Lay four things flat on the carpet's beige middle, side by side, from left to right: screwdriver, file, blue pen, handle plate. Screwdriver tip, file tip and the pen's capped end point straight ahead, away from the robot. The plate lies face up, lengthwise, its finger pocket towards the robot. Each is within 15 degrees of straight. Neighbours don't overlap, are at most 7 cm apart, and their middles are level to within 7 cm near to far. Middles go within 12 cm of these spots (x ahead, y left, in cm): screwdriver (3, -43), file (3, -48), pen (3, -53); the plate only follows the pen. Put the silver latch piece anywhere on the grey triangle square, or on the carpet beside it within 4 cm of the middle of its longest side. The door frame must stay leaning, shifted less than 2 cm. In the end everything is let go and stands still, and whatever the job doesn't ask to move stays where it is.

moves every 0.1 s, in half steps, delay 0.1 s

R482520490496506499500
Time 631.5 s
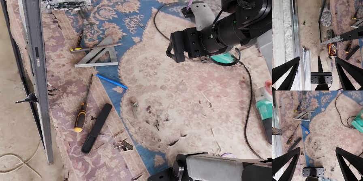C558 R552589337483588544593499537090 L417590277481588544592500540090

R466540480491514498500
R450560471487520496490
R450562471487528496490
R458556475490534496494
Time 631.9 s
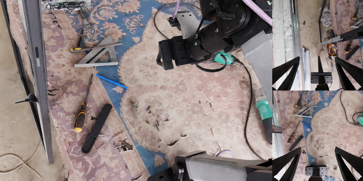C558 R544598332486592537594500535081 L417590277481588544592500540090

R459556477490538496494
R458558478489540498494
R458562478489540498500
R455566478487538496493
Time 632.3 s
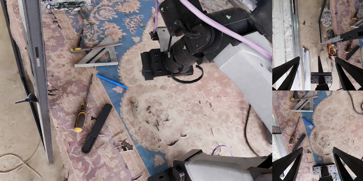C558 R537605328492594533597499525075 L417590277481588544592500540090

R453568477487538496493
R453566477486538498500
R455568475486538498494
R453568474486538498494
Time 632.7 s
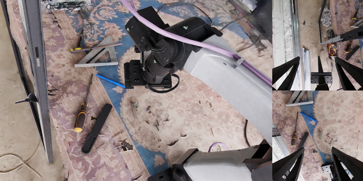C558 R527617323498597524599499510067 L417590277481588544592500540090

R453568471486536498500
R452568470487536499493
R452570470486536501493
R449570467483536501500
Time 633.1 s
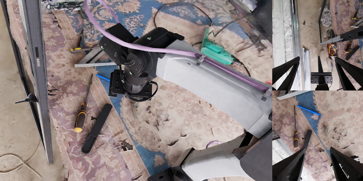C558 R520626319502598518600499498059 L417590277481588544592500540090

R447572466482534502494
R447572463482534502494
R453568463482532502500
R467550471486526501500
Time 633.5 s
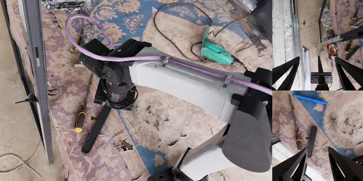C558 R510637315502599511599499485052 L417590277481588544592500540090

R475544474487522502500
R480540477489520501500
R483542474489516498500
R487540475489514498500
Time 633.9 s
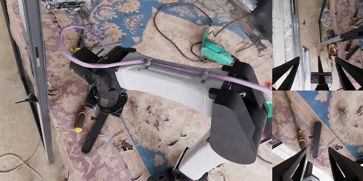C558 R505643313500600507597501475052 L417590277481588544592500540090

R492536476490512496500
R496530480491510498500
R498528482490510496500
R499526480491508495500
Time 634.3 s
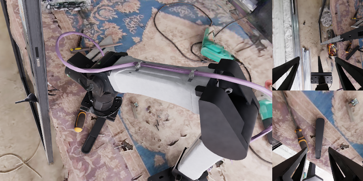C558 R502647311499600504596502471052 L417590277481588544592500540090

R499526480491508495500
R499526480491506495500
R503522481491506495500
R509518484493504493500
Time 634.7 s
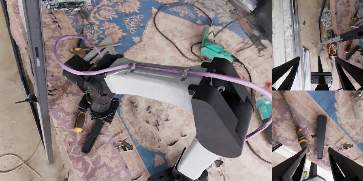C558 R500649310498600502595503468052 L417590277481588544592500540090

R511514485494502492500
R512512484494502492500
R512512484494502492500
R513512485494502492500
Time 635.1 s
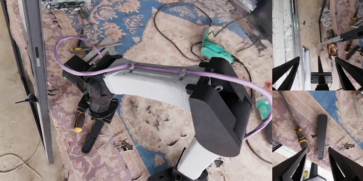C558 R500649310498600502594503467052 L417590277481588544592500540090

R512512487494502492500
R513512485494502492500
R513512485494502492500
R512512487494502492500
R512512487494500492500
R512512487494500492500
R512512487494500492500
R517530475494502492500
R521542465494502492500
R521548462495502493500
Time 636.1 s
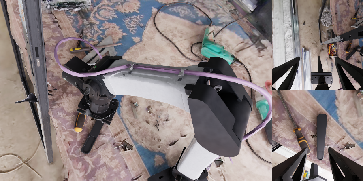C558 R501651309499600501594502467052 L417590277481588544592500540090

R511542475
R501534487
R498532493
R500530492
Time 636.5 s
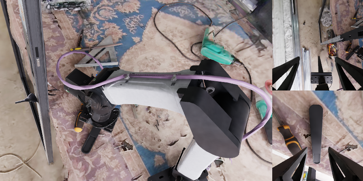C558 R502657306500600500594500467052 L417590277481588544592500540090

R502524491
R503522494
R503522497
R504524498
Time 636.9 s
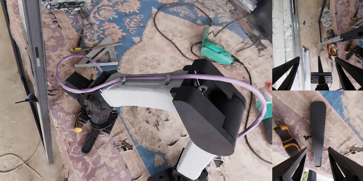C558 R501660306499600501594501467052 L417590277481588544592500540090

R506522497496502496500
R507516495
R508512497
R510508495
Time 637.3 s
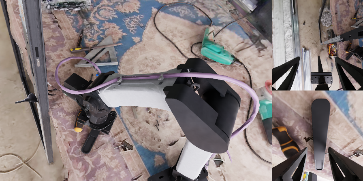C558 R500662306499600501594501467052 L417590277481588544592500540090

R511508494497500494500
R511508494497500494500
R511508494497500494500
R512508495497502494500
R512508495497500494500
R512508495497500494500
R512508495497500494500
R511508494497502494500
R511508494497502494500
R511506494497500494500
R512506495
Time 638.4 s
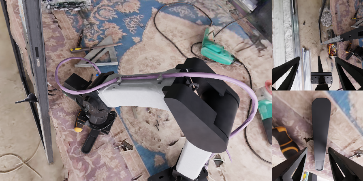C558 R500662306499600501594501467052 L417590277481588544592500540090

R512504495
R511506494
R511506494
R511504494
R512506495
R511504497497502494460
R510504495497502494460
R511506494498500496467
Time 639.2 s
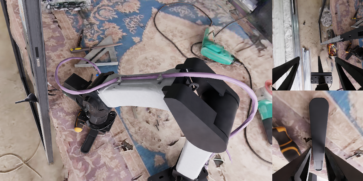C558 R500662306499600500594501467031 L417590277481588544592500540090

R510504495498500496472
R510504495498500496472
R511504497498502496472
R511504497
R511504497
R510504495
R510504495
R510504495
R511504497
R511504497
R510504495
R510504495
R510504495
R510504495
R510504495
R510504495
R510474495
R510444495
R516402501498492496490
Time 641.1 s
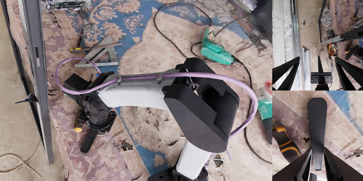C558 R501662305501600500594499466029 L417590277481588544592500540090

R509362514501484501490
R519374536503478508490
R546410547503476506490
R572452552500474500490
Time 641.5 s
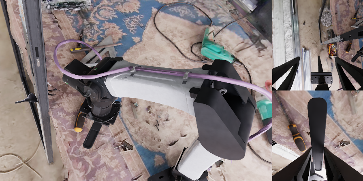C558 R505646309501600500595499470029 L417590277481588544592500540090

R553472534499476499490
R550478534501474501490
R552480541503472506490
R561480552505470507490
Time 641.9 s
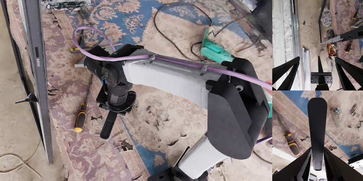C558 R514645314504600497597495475029 L417590277481588544592500540090

R545478546505476507490
R541480545506472505490
R544480547506470505490
R557482557507468507490
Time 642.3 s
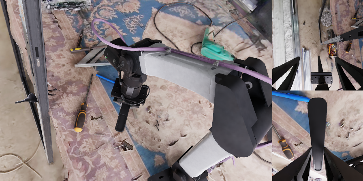C558 R524645321504600496598496482029 L417590277481588544592500540090

R546482547507474507490
R545482546507472507490
R545482551507470507490
R556482561509470505490
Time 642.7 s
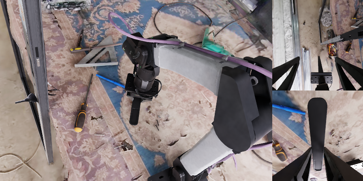C558 R533645327503600496599496489029 L417590277481588544592500540090

R541482553509474505490
R537482558509472505490
R542482564509470505490
R553484575509470505490
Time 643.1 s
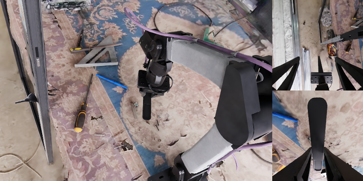C558 R543645333503600495600497496029 L417590277481588544592500540090

R543484563507476504490
R541484559507472504490
R547482561507470504490
R557482571507470504490
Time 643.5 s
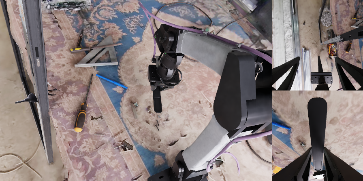C558 R551646340502600495600498504029 L417590277481588544592500540090

R546482560509476502490
R544484559509474502490
R550484558509472502490
R562484572509472502490
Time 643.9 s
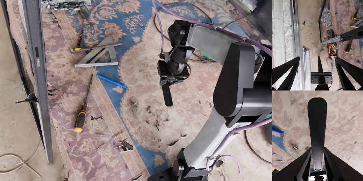C558 R560646347502600496599499511029 L417590277481588544592500540090

R551484560509476502490
R548484557507474501490
R553482558506472503490
R562484569506472503490
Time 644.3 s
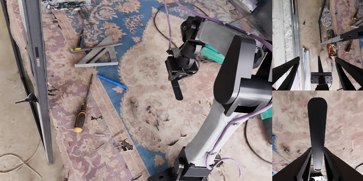C558 R570646355501600496598499518029 L417590277481588544592500540090

R551484557507478501490
R551490551506476503490
R552492553504474501490
R561496566506472503490
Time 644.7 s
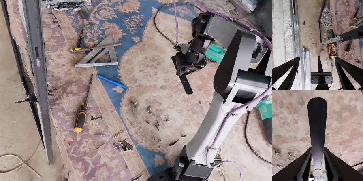C558 R580647363502600496596499527029 L417590277481588544592500540090

R549496553507478501490
R536516535506478503490
R517528523504478501490
R513538528506478503490
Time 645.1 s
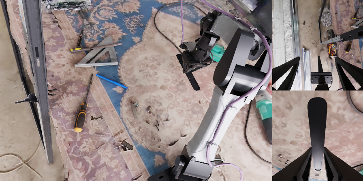C558 R587650368502600496595500532029 L417590277481588544592500540090

R513542530507482501490
R510530528510484501490
R507524522510488501490
R505518521510492501490
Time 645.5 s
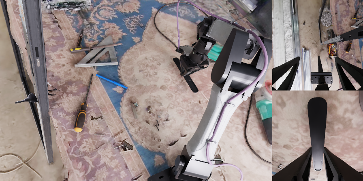C558 R588657369501600495593501538029 L417590277481588544592500540090

R505516521508494500490
R504516520507494501490
R502516518507494501490
R502516515507494501490
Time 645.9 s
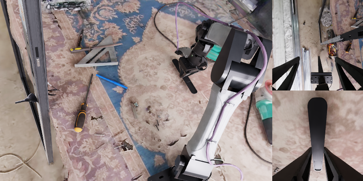C558 R588660369501600496592500539029 L417590277481588544592500540090

R502516515507494501490
R501512517507494501490
R502508515507494501490
R502508513504494501490
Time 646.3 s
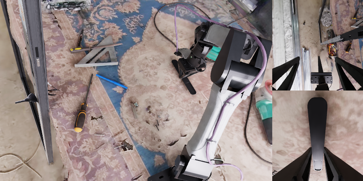C558 R588661370502600498592499539029 L417590277481588544592500540090

R501506511504494501490
R500506508501494501490
R500506508501494501490
R500506508501494501490
R500506508501494501490
R500506508501494501490
R500506508
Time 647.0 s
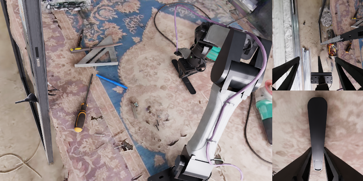C558 R588662370502600498592499539029 L417590277481588544592500540090

R500504508
R500504506
R500504503
R499504501
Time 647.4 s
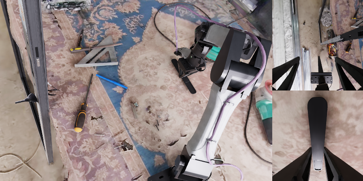C558 R588662371502600499591499541029 L417590277481588544592500540090

hold
hold
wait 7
R500502500500500500517
R500502500500500500517
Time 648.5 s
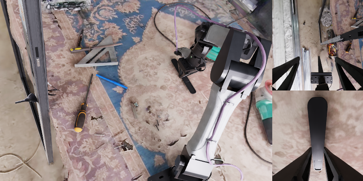C558 R588662371501600499591499541029 L417590277481588544592500540090

R500502500500500500515
R501494501
R501494501
R501494501
R501494501
R501494501
R501494501
R501496501
R501496501
R501496501
R501496501
R501496501
R501496501
R501496501
R501496501
R501496501
R501496501
R501466501
R501438501
R501410501501516499500
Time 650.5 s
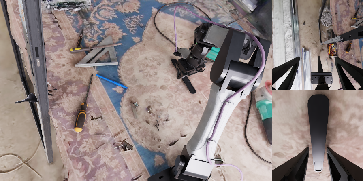C558 R588663371501600498591500541044 L417590277481588544592500540090

R500386506503530500500
R487382502504544498500
R471390493504552498500
R447416479500556500500
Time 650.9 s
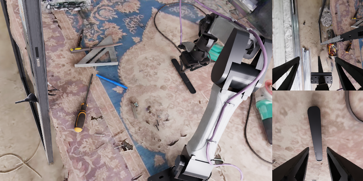C558 R588652372501600499595500530044 L417590277481588544592500540090

R429438477500558500500
R417456476500560500500
R415468472500562500500
R421472474500564500500
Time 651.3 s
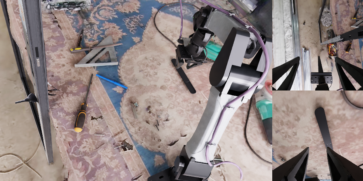C558 R578647369501600498600499506044 L417590277481588544592500540090

R423472481503566500500
R421470486506566500500
R421470486507566498500
R420470487507564498500
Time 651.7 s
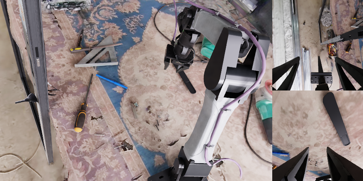C558 R564647364501600495597498476044 L417590277481588544592500540090

R422470488508566500500
R423472487508566500500
R421472486507566501500
R421472486507566501500
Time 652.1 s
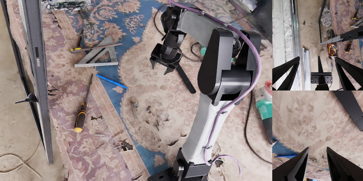C558 R554646362502600496589496454044 L417590277481588544592500540090

R420472487507566501500
R420472484507566501500
R421472483507566501500
R421472483506566500496
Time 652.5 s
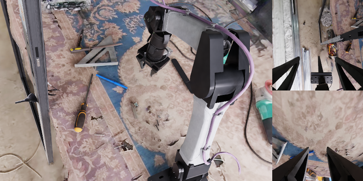C558 R541646359501600496573496432044 L417590277481588544592500540090

R421472483504566501500
R423474484504566501500
R421478486504566501500
R446480491504550501500
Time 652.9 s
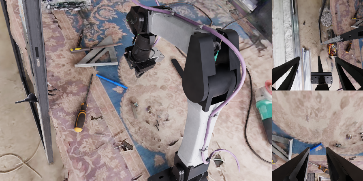C558 R529646356501600497553497415041 L417590277481588544592500540090

R451492491503548500500
R457500494500544500500
R456504495500542500500
R462502498500532500500
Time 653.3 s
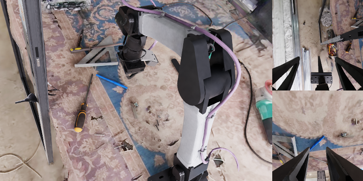C558 R522646354501600498534498406041 L417590277481588544592500540090

R467502500503528500500
R473502503503526500500
R475506501503524500500
R476510500501520499500
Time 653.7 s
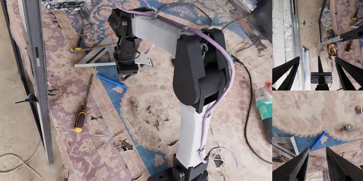C558 R518648354500600498522498403041 L417590277481588544592500540090

R479510500501520499500
R481510497499518499500
R483512495499518499500
R486510495499514499500
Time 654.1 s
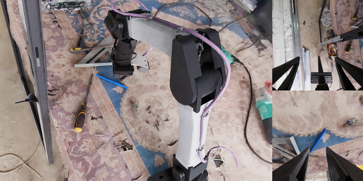C558 R516649354500600499515499401041 L417590277481588544592500540090

R488506495499510499500
R493502493497508497500
R494502492497506497500
R495502490497504497500
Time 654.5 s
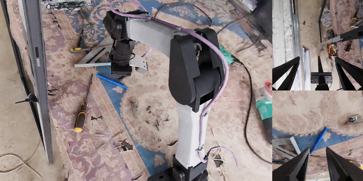C558 R515650354499600500511500401041 L417590277481588544592500540090

R495502490
R495502490
R495500490
R495500490
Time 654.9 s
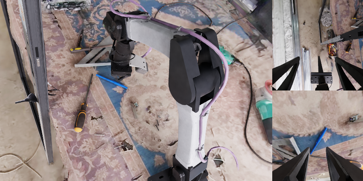C558 R515650354499600500511500401041 L417590277481588544592500540090

R495500490
R495500490
R495500490
R495500490
R497498492
R500498494
hold
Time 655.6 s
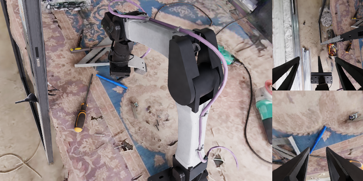C558 R514651353499600500510500401041 L417590277481588544592500540090

hold
hold
hold
hold
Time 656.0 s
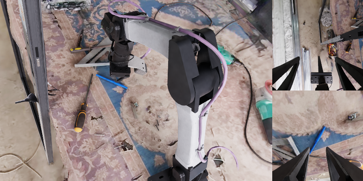C558 R514651353500600499510499400041 L417590277481588544592500540090

R500496503
R499496504
R499496504
R500498503
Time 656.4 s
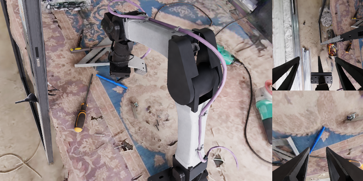C558 R514651353500600498510498400041 L417590277481588544592500540090

R500498503
R500518503
R500534503
R500540503
R501544501
R500540503
R499534504
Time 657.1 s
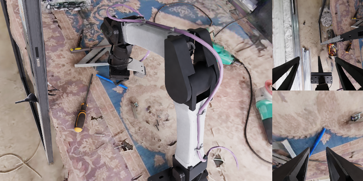C558 R514656353501600497510497400041 L417590277481588544592500540090

R500530503
R500526503
R500526503
R500526503
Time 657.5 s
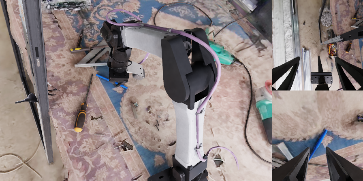C558 R514659353500600498510498400041 L417590277481588544592500540090

R501528501
R503524500
R503516500
R501512501
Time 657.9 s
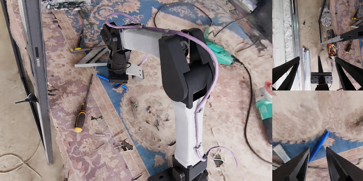C558 R514662353500600498510498400041 L417590277481588544592500540090

R503508500
R503508500
R504508498
R504508498
R503508497
R503508497
R504508498
R504508498
R504508498
R503508497
R503508497
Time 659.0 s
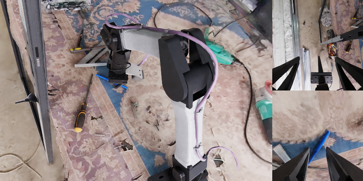C558 R514662353500600498510498400041 L417590277481588544592500540090

R503506500
R501504501
R501504501
R501504501
R501504501
R503504500
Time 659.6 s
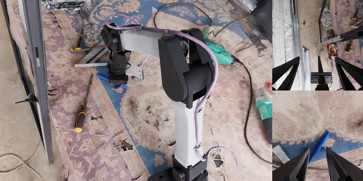C558 R514662353500600499510499400041 L417590277481588544592500540090

R503504500
hold
hold
hold
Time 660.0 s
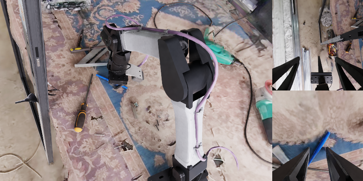C558 R514663353500600499510499400041 L417590277481588544592500540090

R503502500500500500486
R501500499500500500486
R501500499500500500492
hold
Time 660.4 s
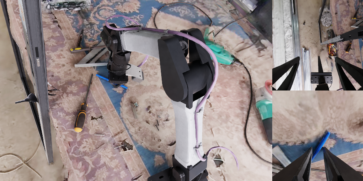C558 R514663353500600499510499400027 L417590277481588544592500540090

hold
hold
R501498501500500500492
R501498501500500500492
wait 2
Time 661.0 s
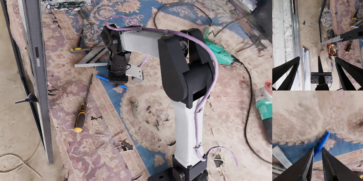C558 R514663353500600499510499400020 L417590277481588544592500540090

hold
hold
R500498500500500500495
R500498500500500500495
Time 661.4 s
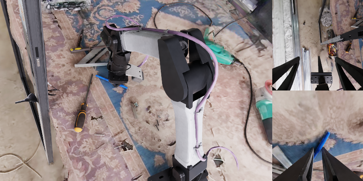C558 R514663353500600499510499400019 L417590277481588544592500540090

hold
hold
hold
hold
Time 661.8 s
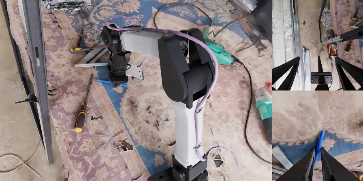C558 R514663353500600499509499400016 L417590277481588544592500540090

R500500500500500500495
R500498500500500500495
hold
hold
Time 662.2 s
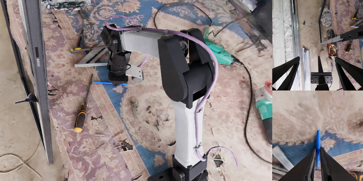C558 R514663353500600499509499400011 L417590277481588544592500540090

hold
hold
R500498500501500499488
R500500500500500500489
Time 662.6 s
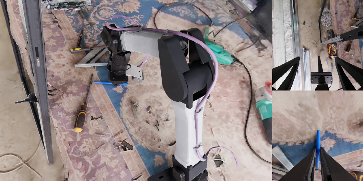C558 R514663353500600499509499400010 L417590277481588544592500540090

R500500500500500500491
R500500500500500500491
R500500500500500500491
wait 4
R500470500
R500440500
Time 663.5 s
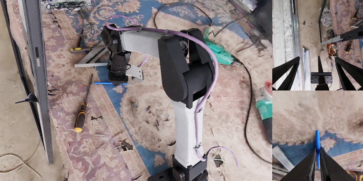C558 R514663353500600498509498400009 L417590277481588544592500540090

R499416501501486499491
R497400506504470501491
R507398507504456501491
R519404503504448501491
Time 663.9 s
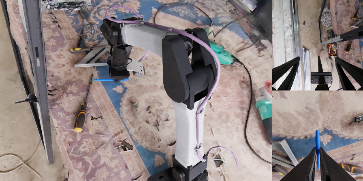C558 R514655353501600497516497401009 L417590277481588544592500540090

R540426506503444500491
R559444513500442500491
R570462520501442501491
R569470525504440501491
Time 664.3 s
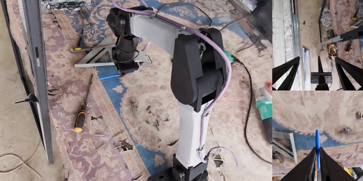C558 R521647354502600496542496409009 L417590277481588544592500540090

R565474524506436503491
R563480519506434503491
R566484519504434501491
R566486522506436503491
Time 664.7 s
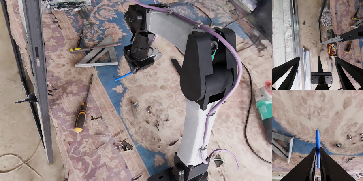C558 R531646357501600496562496421009 L417590277481588544592500540090

R566486525506436503491
R565486524506434503491
R565484526507434504491
R564486525509434502491
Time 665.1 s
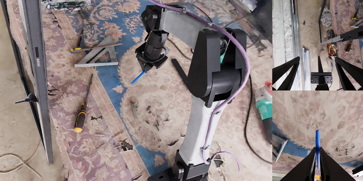C558 R542646360501600495580496441009 L417590277481588544592500540090

R565486526509434502491
R564488528509434502491
R562488529509434502491
R564490534509436502491
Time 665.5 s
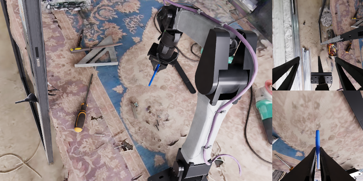C558 R553646363501600495594497465009 L417590277481588544592500540090

R563490535509436502491
R563492538507436501491
R563504535504434501491
R563512532501434501491
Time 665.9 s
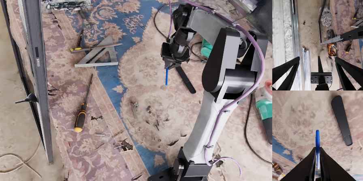C558 R564645366501600498600499491009 L417590277481588544592500540090

R555528525501434501491
R548538524503436503491
R529550521504442501491
R514554521506450503491
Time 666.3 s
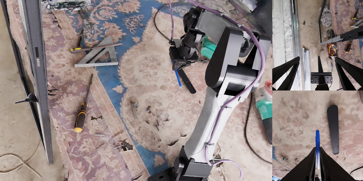C558 R574649368501600497598499519009 L417590277481588544592500540090

R505556515504460501491
R502542515506470503491
R498536517506480503491
R498532514506488503491
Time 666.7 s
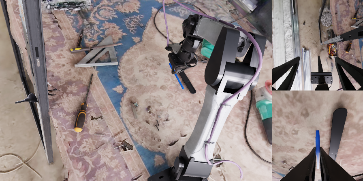C558 R575656369502600497593500536009 L417590277481588544592500540090

R498532511504494501491
R496532507
R496530507
R496528507
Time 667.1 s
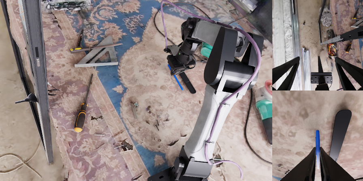C558 R575659370502600498592499538009 L417590277481588544592500540090

R496530507
R496524507
R496520507
R496514507
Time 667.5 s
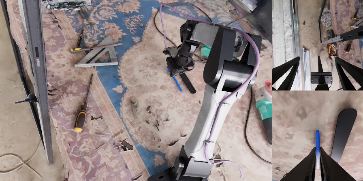C558 R576662370502600498592499538009 L417590277481588544592500540090

R496512507
R496512504
R496512504
R496512504
R497512503
R497512503
R497512503
R496510504
R496510504
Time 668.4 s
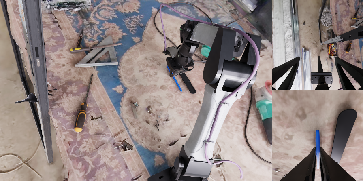C558 R576662370502600499592499538009 L417590277481588544592500540090

R497510503
R497508503
R497508503
R496508502
R496508502
R496508502
R497508503
R497508503
R497506503
R497504503
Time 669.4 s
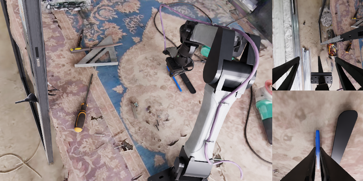C558 R576663370502600499592498538009 L417590277481588544592500540090

R499504501
R499504501
R499504501
R497504503
R497504503
R497504500
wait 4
R499502501500498503517
R499502501500498503517
R497502500500500503514
R494502500
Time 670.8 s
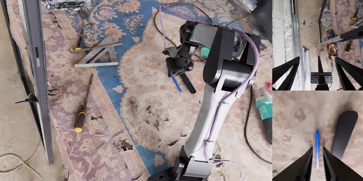C558 R576663370502600499592498539024 L417590277481588544592500540090

R494502500
R496502499
R497502500
R496502499
R494502500
R494502500
R496502499
R496502499
R496502499
R494502500
R494502500
R496502499
R496502499
R496502499
R496502499
R496472499
R496442499
R493406499494514503500
R493372507493526505500
R468378512492538506500
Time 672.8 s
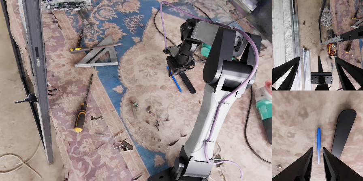C558 R575658371501600497593500538024 L417590277481588544592500540090

R442404499485544508500
R440446480481540507500
R421478480476540508500
R416490486478542510500
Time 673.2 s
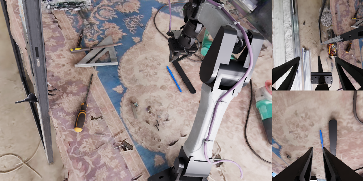C558 R567644374497600494598504520024 L417590277481588544592500540090

R428488497485540508500
R424484501492542509505
R418482504493544510505
R428482508496540510500
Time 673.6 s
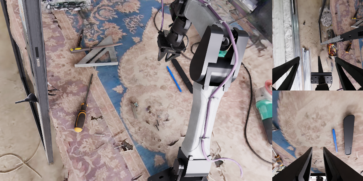C558 R556644374491599490600509502029 L417590277481588544592500540090

R420484514495542512500
R416486513494544513500
R427486512494540513500
R420486508494542516500
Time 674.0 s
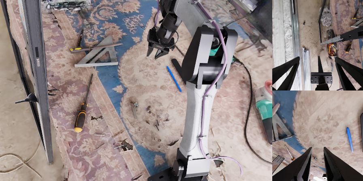C558 R545644377485598491598514487029 L417590277481588544592500540090

R416486510494544516500
R426484514495540514500
R418484523495542514505
R412484523491544516505
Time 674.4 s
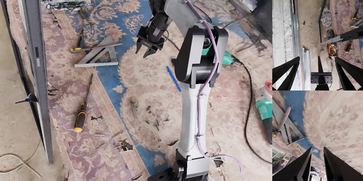C558 R534644378476597490593520469030 L417590277481588544592500540090

R425486521491540513500
R420486514489540515500
R417486509488544516500
R428484511492538515500
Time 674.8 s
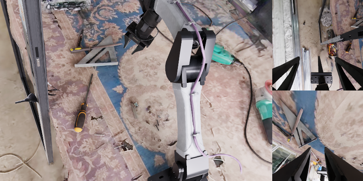C558 R521644381467594492583524450033 L417590277481588544592500540090

R420484517494540516500
R412484526497544519500
R423484525499540516500
R416484527498540517505
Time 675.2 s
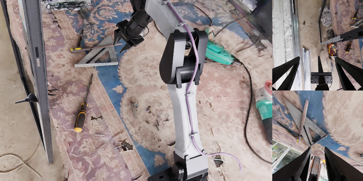C558 R511643382461592494573527437033 L417590277481588544592500540090

R412486526498544517505
R425488524498538514500
R418488525498540517500
R414488527495542517500
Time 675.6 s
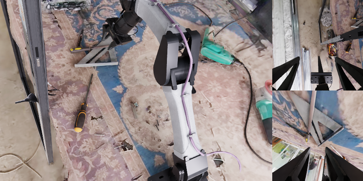C558 R498642384454589501558530424037 L417590277481588544592500540090

R429492525495538514500
R426500525496538513500
R426496528499538513500
R428492529502536513500
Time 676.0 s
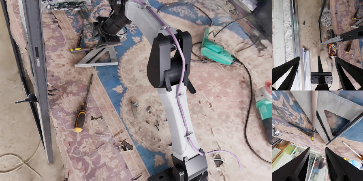C558 R487644386449586505542530414037 L417590277481588544592500540090

R448494525503528508500
R460500526505526507500
R472502528506524505500
R476508527504522504500
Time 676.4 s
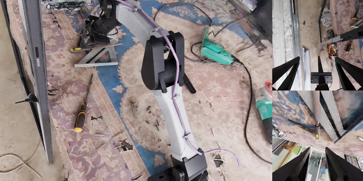C558 R481645387447584509533530410037 L417590277481588544592500540090

R476508521504518504500
R475506518504516504500
R477510514504514501500
R478510515504514501500
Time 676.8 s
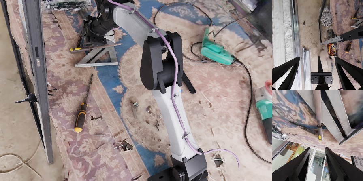C558 R478647388446583513525530408037 L417590277481588544592500540090

R478510515504514501500
R482510514503512500500
R488508513503510500500
R492502512504508498500
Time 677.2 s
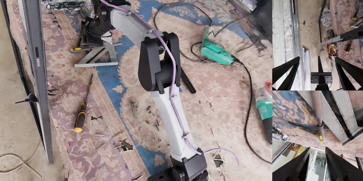C558 R476649389446583514521530407037 L417590277481588544592500540090

R492494512506506500500
R492490512507504501500
R492490512507504501500
R493492510506504500500
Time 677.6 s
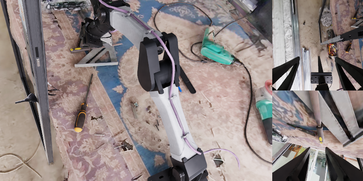C558 R476650389446583515520529407037 L417590277481588544592500540090

R493490510506504500500
R493490510506504500500
R493490510506504500500
R493490510506504500500
R493490510506504500500
R493490507506502500500
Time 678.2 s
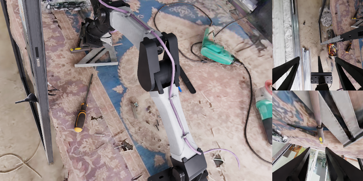C558 R476650389447583515519529406037 L417590277481588544592500540090

R493490507
R495490506
R496490507
R496490507
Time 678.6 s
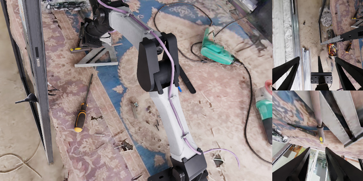C558 R475650389447583516519530407037 L417590277481588544592500540090

R496490507
R497492506
R499494504
R499494504
R499494504
R499494504
R499496504
R499494504
R499496504
R499496504
R497496503
R497496503
R499496504
hold
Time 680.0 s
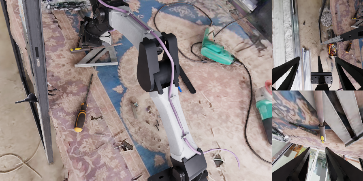C558 R475649390447583517519531407037 L417590277481588544592500540090

hold
hold
hold
hold
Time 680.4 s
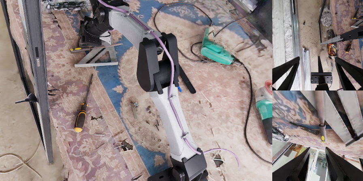C558 R475649390446583517519532407037 L417590277481588544592500540090

hold
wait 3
R498522496
R497538494497500497500
R495542493
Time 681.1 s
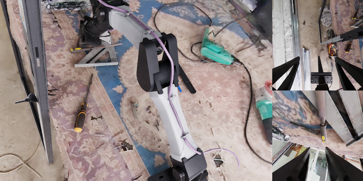C558 R475649390446583517519532407037 L417590277481588544592500540090

R495546493494500497500
R495544493
R496540496
R497532497497500500500
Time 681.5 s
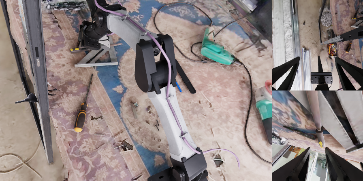C558 R474655390448584516519529406037 L417590277481588544592500540090

R497528497
R497528494497498497500
R498528496
R498528496
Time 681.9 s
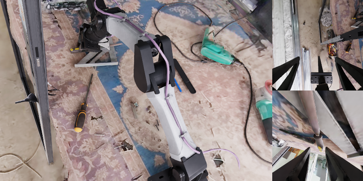C558 R474659390448584514520528406037 L417590277481588544592500540090

R498518496
R497506497
R497504497
R497506497
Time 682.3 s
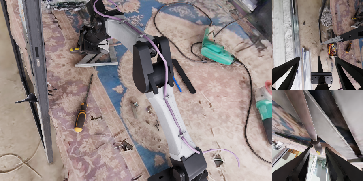C558 R474661390448585514520528406037 L417590277481588544592500540090

R498506496
R498506496
R498506496
R498506496
R498506496
R498506496
R498506496
R498506496
R498506496
R500504497
R501504496
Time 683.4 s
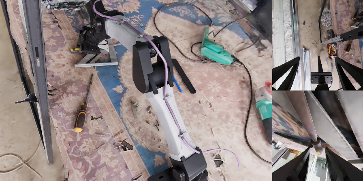C558 R474661390448584514520528406037 L417590277481588544592500540090

R501502496
R500506497497498500485
R498510496497498500485
R498510496499500499468
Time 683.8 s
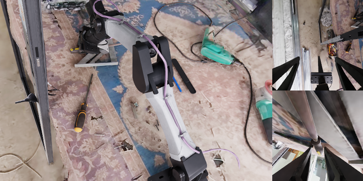C558 R474661390448584515520528406028 L417590277481588544592500540090

R499506499499500499476
R501508496497500497481
R501508496497500497482
R501508496497500497482
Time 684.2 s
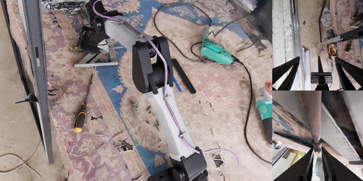C558 R474661390448584515520529406019 L417590277481588544592500540090

R500508494
R500508494
R500508494
R500506494
R500506494
R500506494
R500506494
R500508494
R500506494
R500506494
R500506494
R500508494
R500508494
R500476494499500501490
R500444494
R503410494506492505490
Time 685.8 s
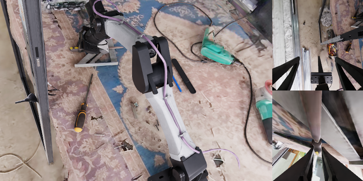C558 R474661390448584514520528406019 L417590277481588544592500540090

R505378494513482509490
R529380489513468509490
R553374480512458508490
R552384485510462507490
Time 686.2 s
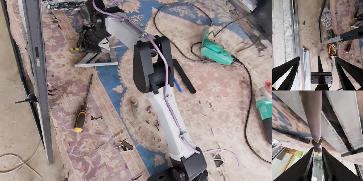C558 R476657386449586508529526408019 L417590277481588544592500540090

R569400484509460505490
R574416475506456505490
R562426467503458506490
R565428464505458507490
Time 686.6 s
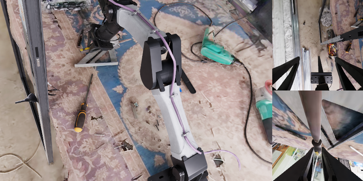C558 R486653383451587498545523414019 L417590277481588544592500540090

R568424464506456508490
R559426467508460510490
R568430464508460510490
R574436459506458511490
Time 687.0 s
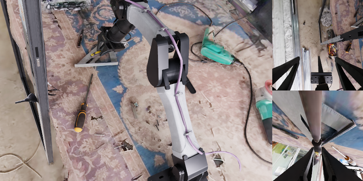C558 R496651380453587488560522423019 L417590277481588544592500540090

R565440461506462511490
R569440462508462512490
R573442458511462512490
R562440461511466512490
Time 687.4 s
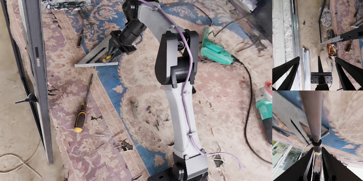C558 R508651375455587480572522434019 L417590277481588544592500540090

R566440463513464512490
R569442465516462512490
R563448466515466511490
R572450465516466509490
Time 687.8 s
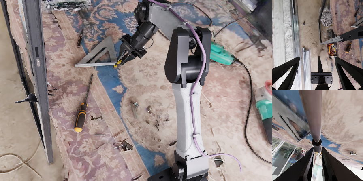C558 R518650369457586474581525447019 L417590277481588544592500540090

R579452463519462506490
R569452465517466505490
R573452464519464503490
R577454462519460503490
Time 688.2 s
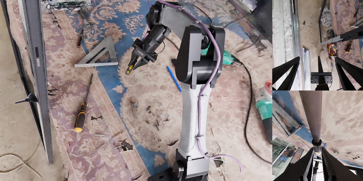C558 R529649365460587472588528461019 L417590277481588544592500540090

R568458464516464503490
R576458463517464502490
R580460459518460500490
R570460461516464501490
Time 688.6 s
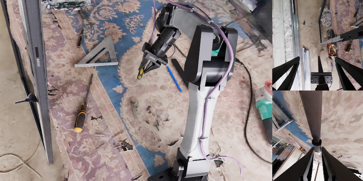C558 R539649360465589471593529478019 L417590277481588544592500540090

R575460465517462499490
R579462463518458498490
R570466461515462498490
R576466461512460495490
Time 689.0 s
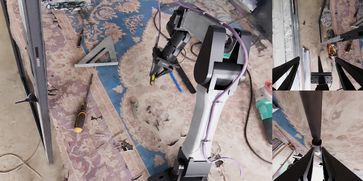C558 R551648355472591470596528496019 L417590277481588544592500540090

R579466463511458494490
R569468465508462494490
R574478459503460494490
R577486454498458493490
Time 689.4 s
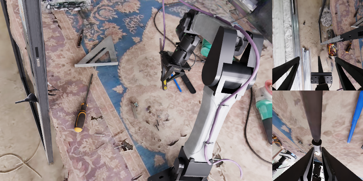C558 R562648352481593469596524514019 L417590277481588544592500540090

R566488457497464494490
R549504463490468496490
R531514474489472498490
R523526478486476501490
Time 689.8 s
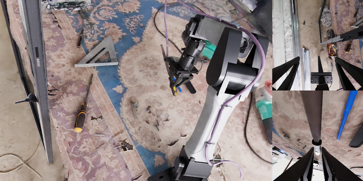C558 R571650348490593465593521529019 L417590277481588544592500540090

R519532476483480501490
R512528481485486502490
R506516484486492504490
R504508487489498503490
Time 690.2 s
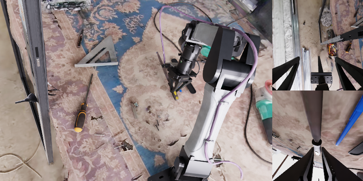C558 R573657346494591458591522536019 L417590277481588544592500540090

R502504489489500503490
R501500493492500503490
R501500493492502503490
R500502492489502503490
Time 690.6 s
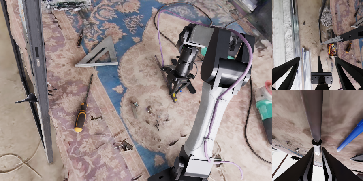C558 R573660346494589455590524535019 L417590277481588544592500540090

R500504492490502502490
R500504492492502503490
R500502492494502503490
R500502492
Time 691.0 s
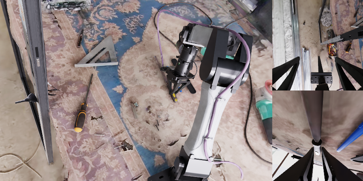C558 R573660346494588453590525535019 L417590277481588544592500540090

R500502492
R500502492
R500502492
R500502492
R500502492
R498502493
R497502494
R497502497
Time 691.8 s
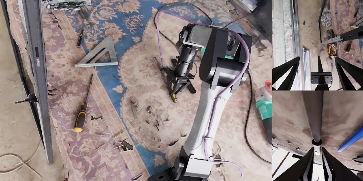C558 R573661345494587451590526534019 L417590277481588544592500540090

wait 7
R499502499500500503517
R499502499501500501517
R499500499500500500515
R503500500
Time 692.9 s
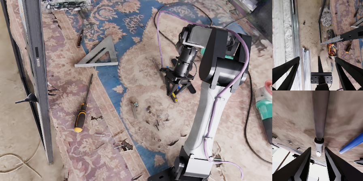C558 R572661345492587451590528534034 L417590277481588544592500540090

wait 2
R504500498
hold
R504500498
R504500498
R504500498
R504500498
R506500500
R506500500
R504500498
hold
R504500498
R506500500
R504500498
R506468500508498497500
R504438501517496496500
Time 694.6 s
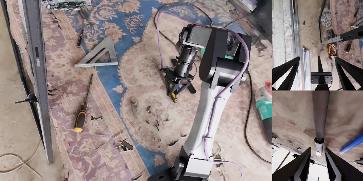C558 R572661345492587451590528534034 L417590277481588544592500540090

R492400500528502496500
R478362507542508495500
R451376504537514495500
R425412497524518495500
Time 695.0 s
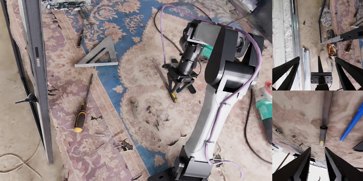C558 R571651344492592461591523535034 L417590277481588544592500540090

R406454488508520497500
R429478487500518497500
R433476491501522496500
R429472492503524494500
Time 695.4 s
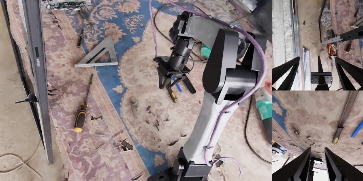C558 R558645342492593465592521533034 L417590277481588544592500540090

R417472490501524493500
R429472490503520494500
R429472490505520494500
R427472491510522492500
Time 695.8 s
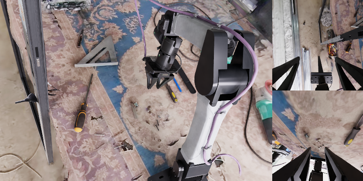C558 R547645341492593464595519527034 L417590277481588544592500540090

R417472490511524491500
R432470492511520494500
R432466495515522495500
R429466498517524493500
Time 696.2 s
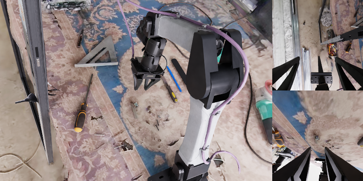C558 R535646338494593465597515521034 L417590277481588544592500540090

R418464496519524493500
R430464497517520496500
R428462499518520498500
R425460505520524496500
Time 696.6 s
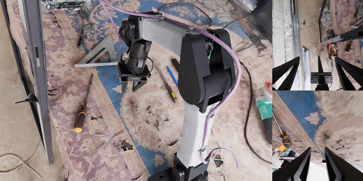C558 R523647335496595468598509515034 L417590277481588544592500540090

R411458506522524496500
R425460508521520497500
R427470507518520495500
R428478505518524492500
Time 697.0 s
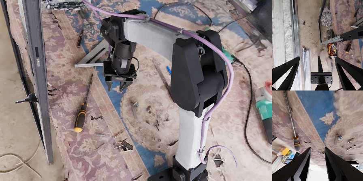C558 R511644333496596473599507510034 L417590277481588544592500540090

R421480507518524492500
R432482504515520492500
R445490507515520492500
R460498512514520494500
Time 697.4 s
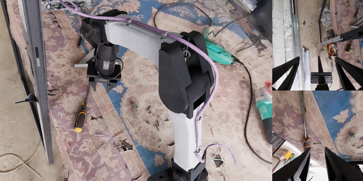C558 R500645331497597477600504504034 L417590277481588544592500540090

R465502512514518494500
R468500514515514495500
R468494514515512495500
R471490517515510498500
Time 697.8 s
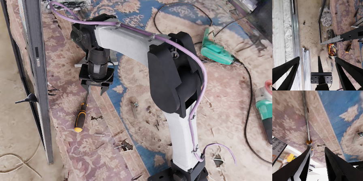C558 R496649330499598478600500498034 L417590277481588544592500540090

R475488518515510498500
R478488515514508499500
R478488515514508499500
R475488515514508499500
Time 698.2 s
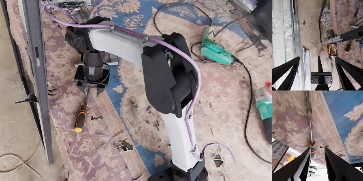C558 R493651330500598480600499495034 L417590277481588544592500540090

R480484517514506499500
R484480518514504499500
R490478518511504499500
R492476517511504499500
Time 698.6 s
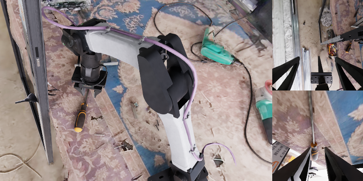C558 R491652330500598480600499494034 L417590277481588544592500540090

R492478515511504499500
R495478514511504499500
R495478514511504499500
R494478513511502499500
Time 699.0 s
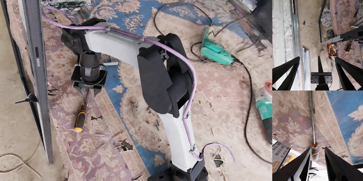C558 R491652330500598481600499493034 L417590277481588544592500540090

R494478513511502499500
R494478513511502499500
R494478513510502501500
R494478513510502501500
R494478513510502501500
R494478513510502501500
R494478513510502501500
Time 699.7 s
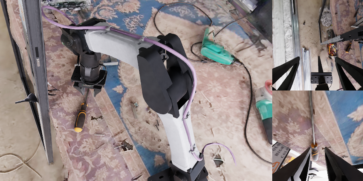C558 R491652331501598482600498493034 L417590277481588544592500540090

R493478510509502502500
R493478510507502501500
R483500509507502501500
R478516507507502501500
R479524505507500501500
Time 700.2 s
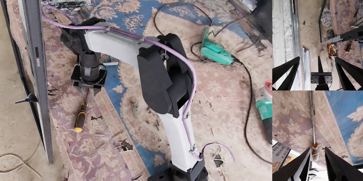C558 R490652331500598482600498493034 L417590277481588544592500540090

R483530504507500501500
R489526503507502501500
R493524502506502500500
R493522502506502500500
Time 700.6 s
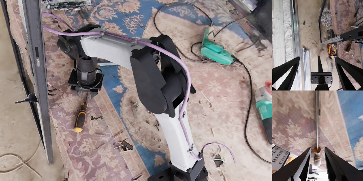C558 R488657331500599483600499494034 L417590277481588544592500540090

R493516502
R497514500
R499512501
R503514500
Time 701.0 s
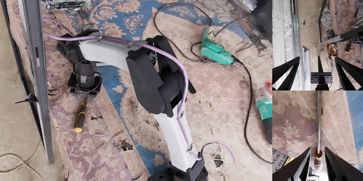C558 R487661330500599484600499494034 L417590277481588544592500540090

R501512501
R501508501
hold
hold
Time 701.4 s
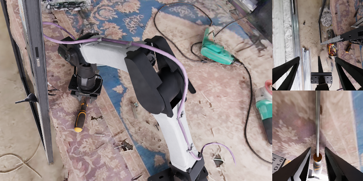C558 R488663330499599484600500494034 L417590277481588544592500540090

hold
R500498503
R500498503
R500498503
R500498503
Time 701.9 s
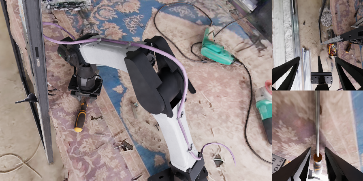C558 R488663330500599484600499493034 L417590277481588544592500540090

hold
hold
hold
hold
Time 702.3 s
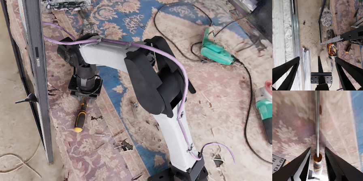C558 R488663330500599485600499493034 L417590277481588544592500540090

hold
R500498503500500500465
R499498501500500500465
R500498500500500500486
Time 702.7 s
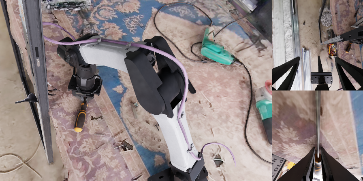C558 R488663330500599486600499493010 L417590277481588544592500540090

hold
R499498499499500501495
R499498499499500501495
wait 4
R500468500
R500440500
R506400503500494500495
R512360505499488501495
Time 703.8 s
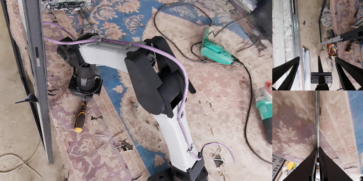C558 R488662330501599485600498493005 L417590277481588544592500540090

R539372516500484503495
R569400522499480501495
R596438522496480499495
R606468526494478495495
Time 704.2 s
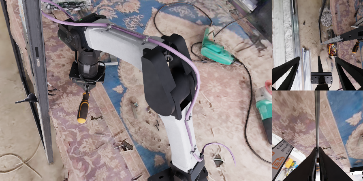C558 R491647334499599488600501499005 L417590277481588544592500540090

R603480523494476497495
R593480525496474499495
R562474515499478501495
R558472520502478504495
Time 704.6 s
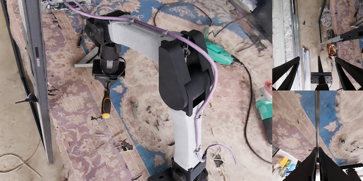C558 R507648339503599485600497505005 L417590277481588544592500540090

R565474521500478503495
R579476526499476504495
R562476524502482504495
R565476524502482504495
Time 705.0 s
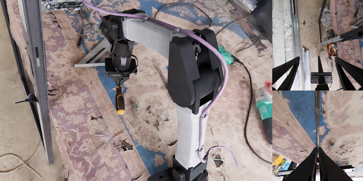C558 R517648343504599485599498512005 L417590277481588544592500540090

R566476525502478504495
R574476529500476506495
R558476523502480504495
R563478522502480504495
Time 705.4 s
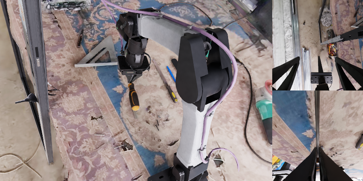C558 R528648347505599485598498518005 L417590277481588544592500540090

R566478522500478503495
R575478527500476503495
R559478521500482503495
R562484524500480503495
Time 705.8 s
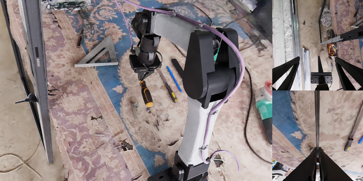C558 R538648351505599485597498525005 L417590277481588544592500540090

R564492525500478503495
R572498530500476503495
R562522527500478503495
R544540520499480501495
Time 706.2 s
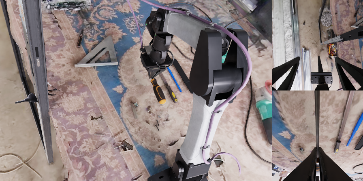C558 R549648355506599487595499531005 L417590277481588544592500540090

R520554510497480503495
R510554504494482503495
R509538502497488503495
R504528504499492501495
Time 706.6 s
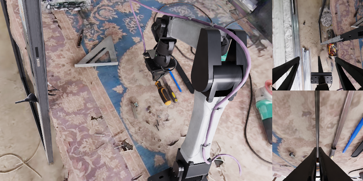C558 R553656357507599487592499538005 L417590277481588544592500540090

R501524501499494501495
R503522500496496502495
R501524496496496502495
R503524494494496503495
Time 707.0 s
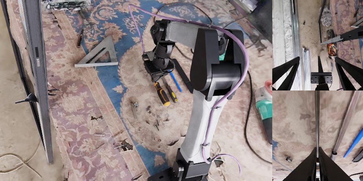C558 R553659358507599489592498539005 L417590277481588544592500540090

R501522493494496503495
R501522496494496503495
R500516494494496503495
R500510494493496502495
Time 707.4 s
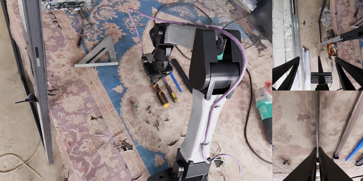C558 R553662358507599489592498539005 L417590277481588544592500540090

R501504493493498502495
R501504493493498502495
R503504494493498502495
R501504493493498502495
R501504493493498502495
R501504493493498502495
R503504494493498502495
R503504494493498502495
R501504493493498502495
R501504493493498502495
R501504493493498502495
R501504493493498502517
R501504493493498502517
R500502494496498502513
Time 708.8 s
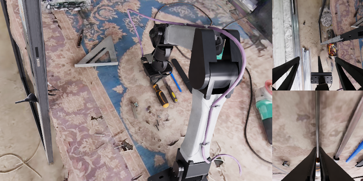C558 R553663358507599489592498540014 L417590277481588544592500540090

R498502496
R498502496
R498502496
R498502496
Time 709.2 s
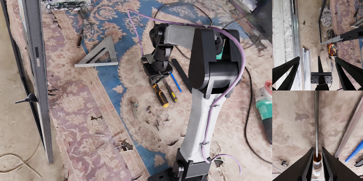C558 R554663358507599488591498541020 L417590277481588544592500540090

R498502496
R498502496
R498502496
R498502496
R498502496
R498502496
R498502496
R498502496
R498502496
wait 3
R500472497
R500442497
R496400496512494505500
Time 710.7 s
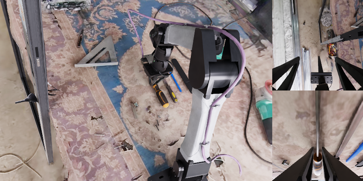C558 R554663356507599485592500540020 L417590277481588544592500540090

R490360502529488510500
R474370484539484514510
R461398462540484515510
R449442446536482514506
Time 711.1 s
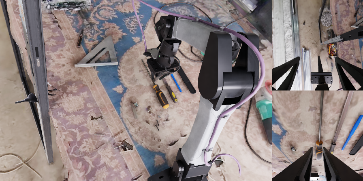C558 R553649352503600493590501544027 L417590277481588544592500540090

R455470473527486511500
R452478484533488514506
R450478487539490516506
R445478472542490516500
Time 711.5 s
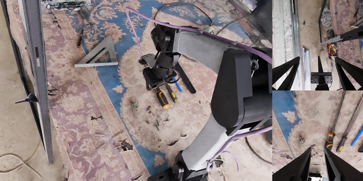C558 R547647340499600499586502551034 L417590277481588544592500540090

R447468490539494516500
R454478509538498518500
R464490516533500517500
R467498513532500515500
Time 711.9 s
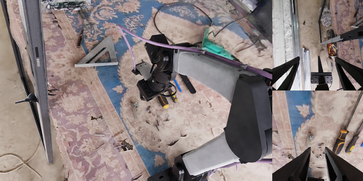C558 R541648332493599508582501557035 L417590277481588544592500540090

R467492516530500514500
R467484524530500514500
R469478529530500514500
R473478527528502514500
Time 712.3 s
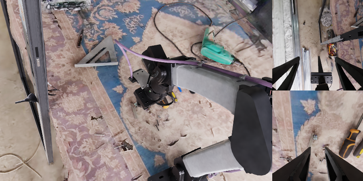C558 R539652328490599511581501559035 L417590277481588544592500540090

R473478524526502513500
R473480524526502513500
R473480524525500511500
R477476528523502510500
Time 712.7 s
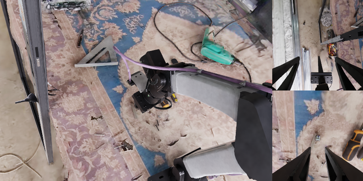C558 R537654326488598515580501560035 L417590277481588544592500540090

R479472532523504510500
R480470534520504510500
R485470532519504509500
R485470532519504509500
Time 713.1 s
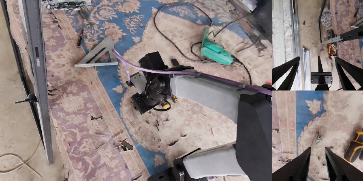C558 R537654326487598516580501561035 L417590277481588544592500540090

R485470532519504509500
R485470532519504509500
R486470530519504509500
R485470529519504509500
R487474526516502506500
R490480520512502505500
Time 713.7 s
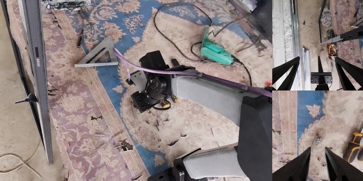C558 R536653327485597519580500560035 L417590277481588544592500540090

R491482519512502505500
R491482519512502505500
R491482519512502505500
R491482519510502504500
R491482519510502504500
R492484517510502504500
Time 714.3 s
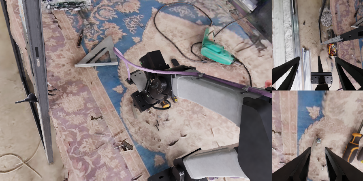C558 R536653327485597520580500560035 L417590277481588544592500540090

R492484517510502504500
R491484516510502504500
R492484515509502502500
R494486513509500502500
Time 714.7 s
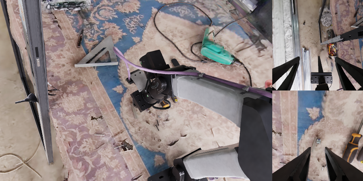C558 R535653328485597521580500560035 L417590277481588544592500540090

R494486513509500502500
R495486514509500502500
R495486514509500502500
R495486514509500502500
R495486514509500502500
R495486514509500502500
R495488512507500501500
R496492510
R499494507
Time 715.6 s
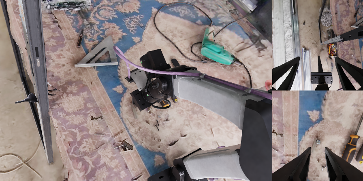C558 R535651329484596523580500560035 L417590277481588544592500540090

R499494507
R499494507
R499494507
R499494507
R499496507
R497496506
R497494506
R497494506
R497494506
R497496506
R496514507503510500500
R498530509501518501500
R499536507501520501500
R504548501499518499500
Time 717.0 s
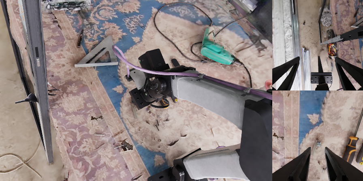C558 R534652330483595526582499557035 L417590277481588544592500540090

R506548497497516497500
R504542498499512499500
R504538498499512499500
R504532498499510499500
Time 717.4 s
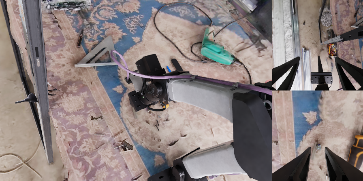C558 R534657330485595527586499552035 L417590277481588544592500540090

R504532496497506497500
R505532494497504497500
R507534493
R508532491496504496500
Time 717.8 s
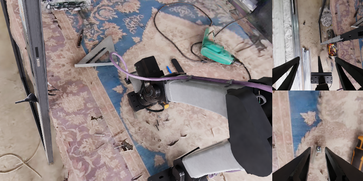C558 R533659331485595528587499550035 L417590277481588544592500540090

R508526491
R508520491
R508518491
R508518488
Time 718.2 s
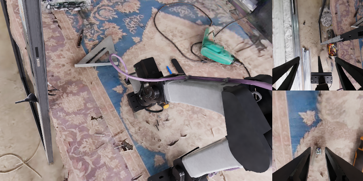C558 R533661332485595528587499549035 L417590277481588544592500540090

R508518488
R508520488
R508520488
R509520487
R509518487496502496500
R509518487496502496500
R509518487496502496500
R508518488
R508518488
R508516491
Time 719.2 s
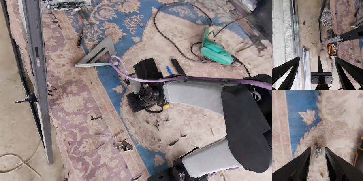C558 R533661331485595528587499549035 L417590277481588544592500540090

R507512493
R507512493
R507512493
R507512493
R507512493
R507512493
R507512493
R505508494
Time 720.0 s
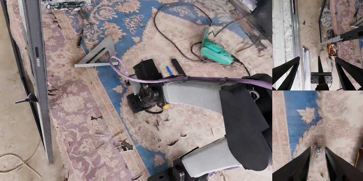C558 R534662331486595527587499549035 L417590277481588544592500540090

R503504497
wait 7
R503502497
hold
R503502497499500499464
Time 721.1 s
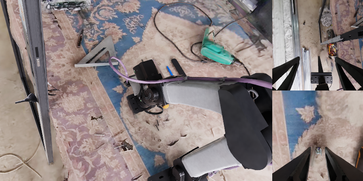C558 R534663330486595527587499549035 L417590277481588544592500540090

R503502497499500499464
R503502497499500499485
R503502497499500499487
R503502497499500499487
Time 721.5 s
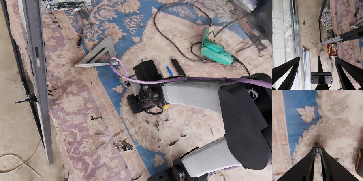C558 R534663330486595527587499549014 L417590277481588544592500540090

R503502497499500499487
R503502497
R503502497
R503502497
R503502497
R503502497
R503502497
R503502497
R503502497
R503502497
R503502497
R503502497
R503502497
hold
R504472498
R503442500
R499398507
R485358529506500505490
R468374563509500508490
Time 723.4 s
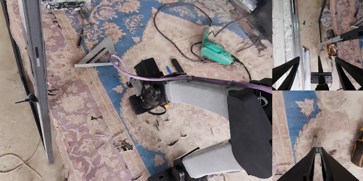C558 R535657328489597523587498549014 L417590277481588544592500540090

R463414574506500505490
R463456577
R475476555
R471474568506502505490
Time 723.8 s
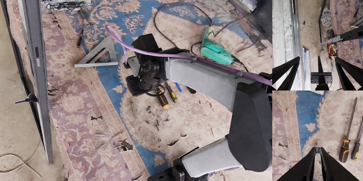C558 R530646338489597523588498548014 L417590277481588544592500540090

R465470581509502508490
R454468604512502508490
R462470587512500508490
R463470583512500508490
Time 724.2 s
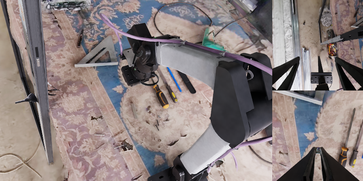C558 R527647347490597522588498547014 L417590277481588544592500540090

R463470585509500508490
R456470603509500508490
R465472584510500509490
R464472578509500508490
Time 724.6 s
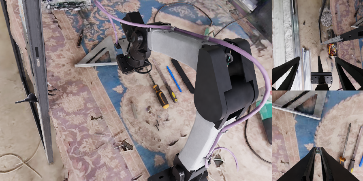C558 R522647359490597523589498546014 L417590277481588544592500540090

R463472580509500508490
R454472601509500508490
R463474580509500508490
R467474575507500507490
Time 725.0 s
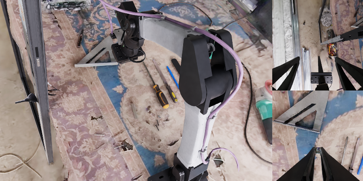C558 R517647370490597524589498546014 L417590277481588544592500540090

R467474578506500505490
R458472597507500507490
R469476577507500507490
R474484568506500505490
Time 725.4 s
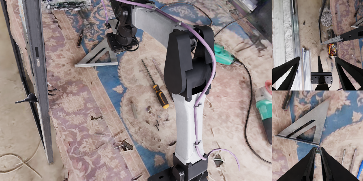C558 R511647383489596525589498545014 L417590277481588544592500540090

R472488569506502505490
R464488591509502508490
R474490568507500507490
R487512542504500504490
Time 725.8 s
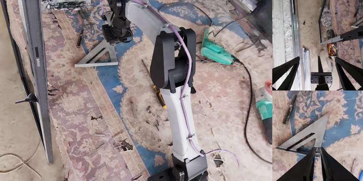C558 R507648392489596526589498545014 L417590277481588544592500540090

R494526522
R490530529506502505490
R486530533507502507490
R485516538510500509490
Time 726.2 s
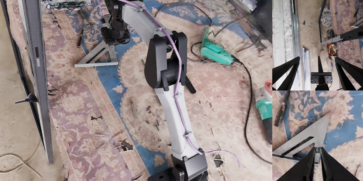C558 R507655394491597523589498545014 L417590277481588544592500540090

R486508533512502508490
R486496533513502509490
R487494532513500509490
R490500526510500509490
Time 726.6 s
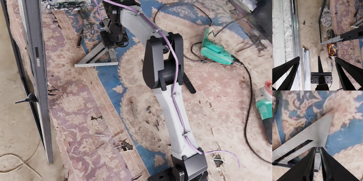C558 R506660395491597523589498545014 L417590277481588544592500540090

R490502523509500508490
R490502523509500508490
R491504522507500507490
R493504520507500507490
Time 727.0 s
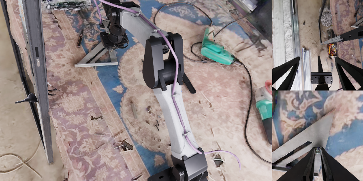C558 R506661395491597524589498545014 L417590277481588544592500540090

R492504517505500507490
R494504516505500507490
R495504514503500506490
R495504514503500506490
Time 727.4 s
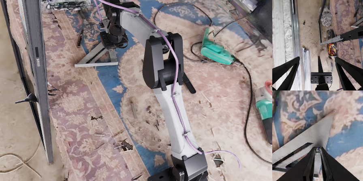C558 R506661396490596525589498545014 L417590277481588544592500540090

R495504514503500506490
R495504514503500506490
R495504514503500506490
R495504514503500506490
R496504513
R498504509
R496504504
R496504504
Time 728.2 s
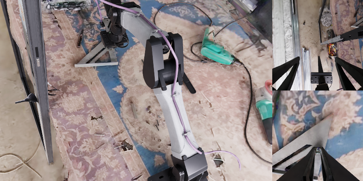C558 R506661397489596526590498544014 L417590277481588544592500540090

R496504504
R497504503
R497504500
R499504499
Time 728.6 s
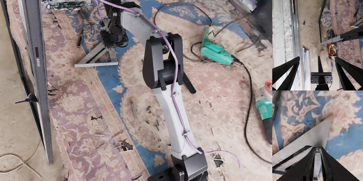C558 R506661398489596527590498544014 L417590277481588544592500540090

R497504500
R497504500
R499504499
R499504499
R499504499
R499504499
R499504499500500500517
R499504499500500500517
R499504499500500500515
R497504494
R495504493
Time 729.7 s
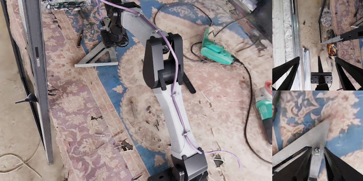C558 R506661398489595527590498544030 L417590277481588544592500540090

R497504494
R500476494500500500500
R500448494501500501500
R502406489503500503505
R506366487507500504505
R522340466510502507512
R518350474513502506510
R532342459515502508506
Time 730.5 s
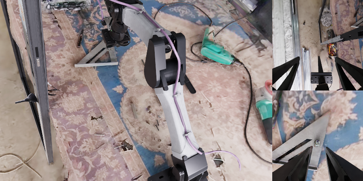C558 R508655393491597523590498544041 L417590277481588544592500540090

R543352452520502510511
R561370426516502509510
R565366424520502510515
R558354436526500513510
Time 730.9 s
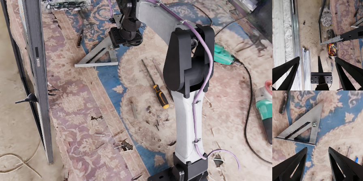C558 R519640379491597524591498541058 L417590277481588544592500540090

R553358435529498513515
R556366429525498511510
R558376423523498510516
R561378420520498510511
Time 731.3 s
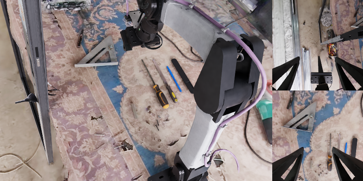C558 R528626369489594531592498540074 L417590277481588544592500540090

R563384412519498509513
R563388406517496508507
R564392402516496506500
R564396399513496506500
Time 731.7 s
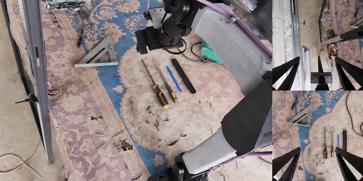C558 R540609355486591539593498538088 L417590277481588544592500540090

R543426426509494505500
R520454451506492503500
R501480472501492501500
R496486480501494501500
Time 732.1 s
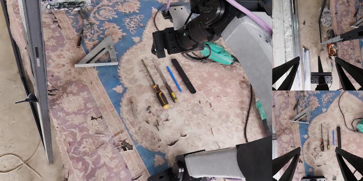C558 R546602348485590542593498537088 L417590277481588544592500540090

R495484485503494503500
R495482488504494501500
R497482489506496503500
R497482489506496503500
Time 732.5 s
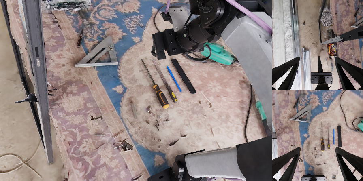C558 R546602347485590541593498538088 L417590277481588544592500540090

R498482490506496503500
R497480492506496503500
R497480492506496503500
R497480492506496503500
R497478492506496503500
R495478490507496504500
R497478492507496504500
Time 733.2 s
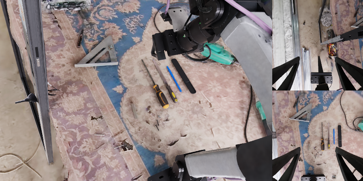C558 R546602347485591540593499538088 L417590277481588544592500540090

R497478492507496504500
R498478493509496502500
R497478492509496502500
R498478493509496502500
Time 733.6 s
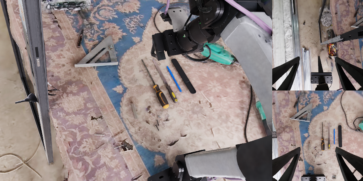C558 R546602347485591540592499538088 L417590277481588544592500540090

R498478493507498501500
R498478493509498502500
R498478493509498502500
R500478494509498502500
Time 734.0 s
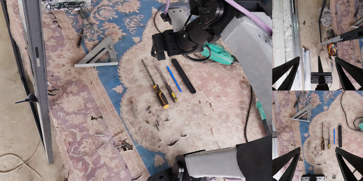C558 R546602347485591540592499539088 L417590277481588544592500540090

done
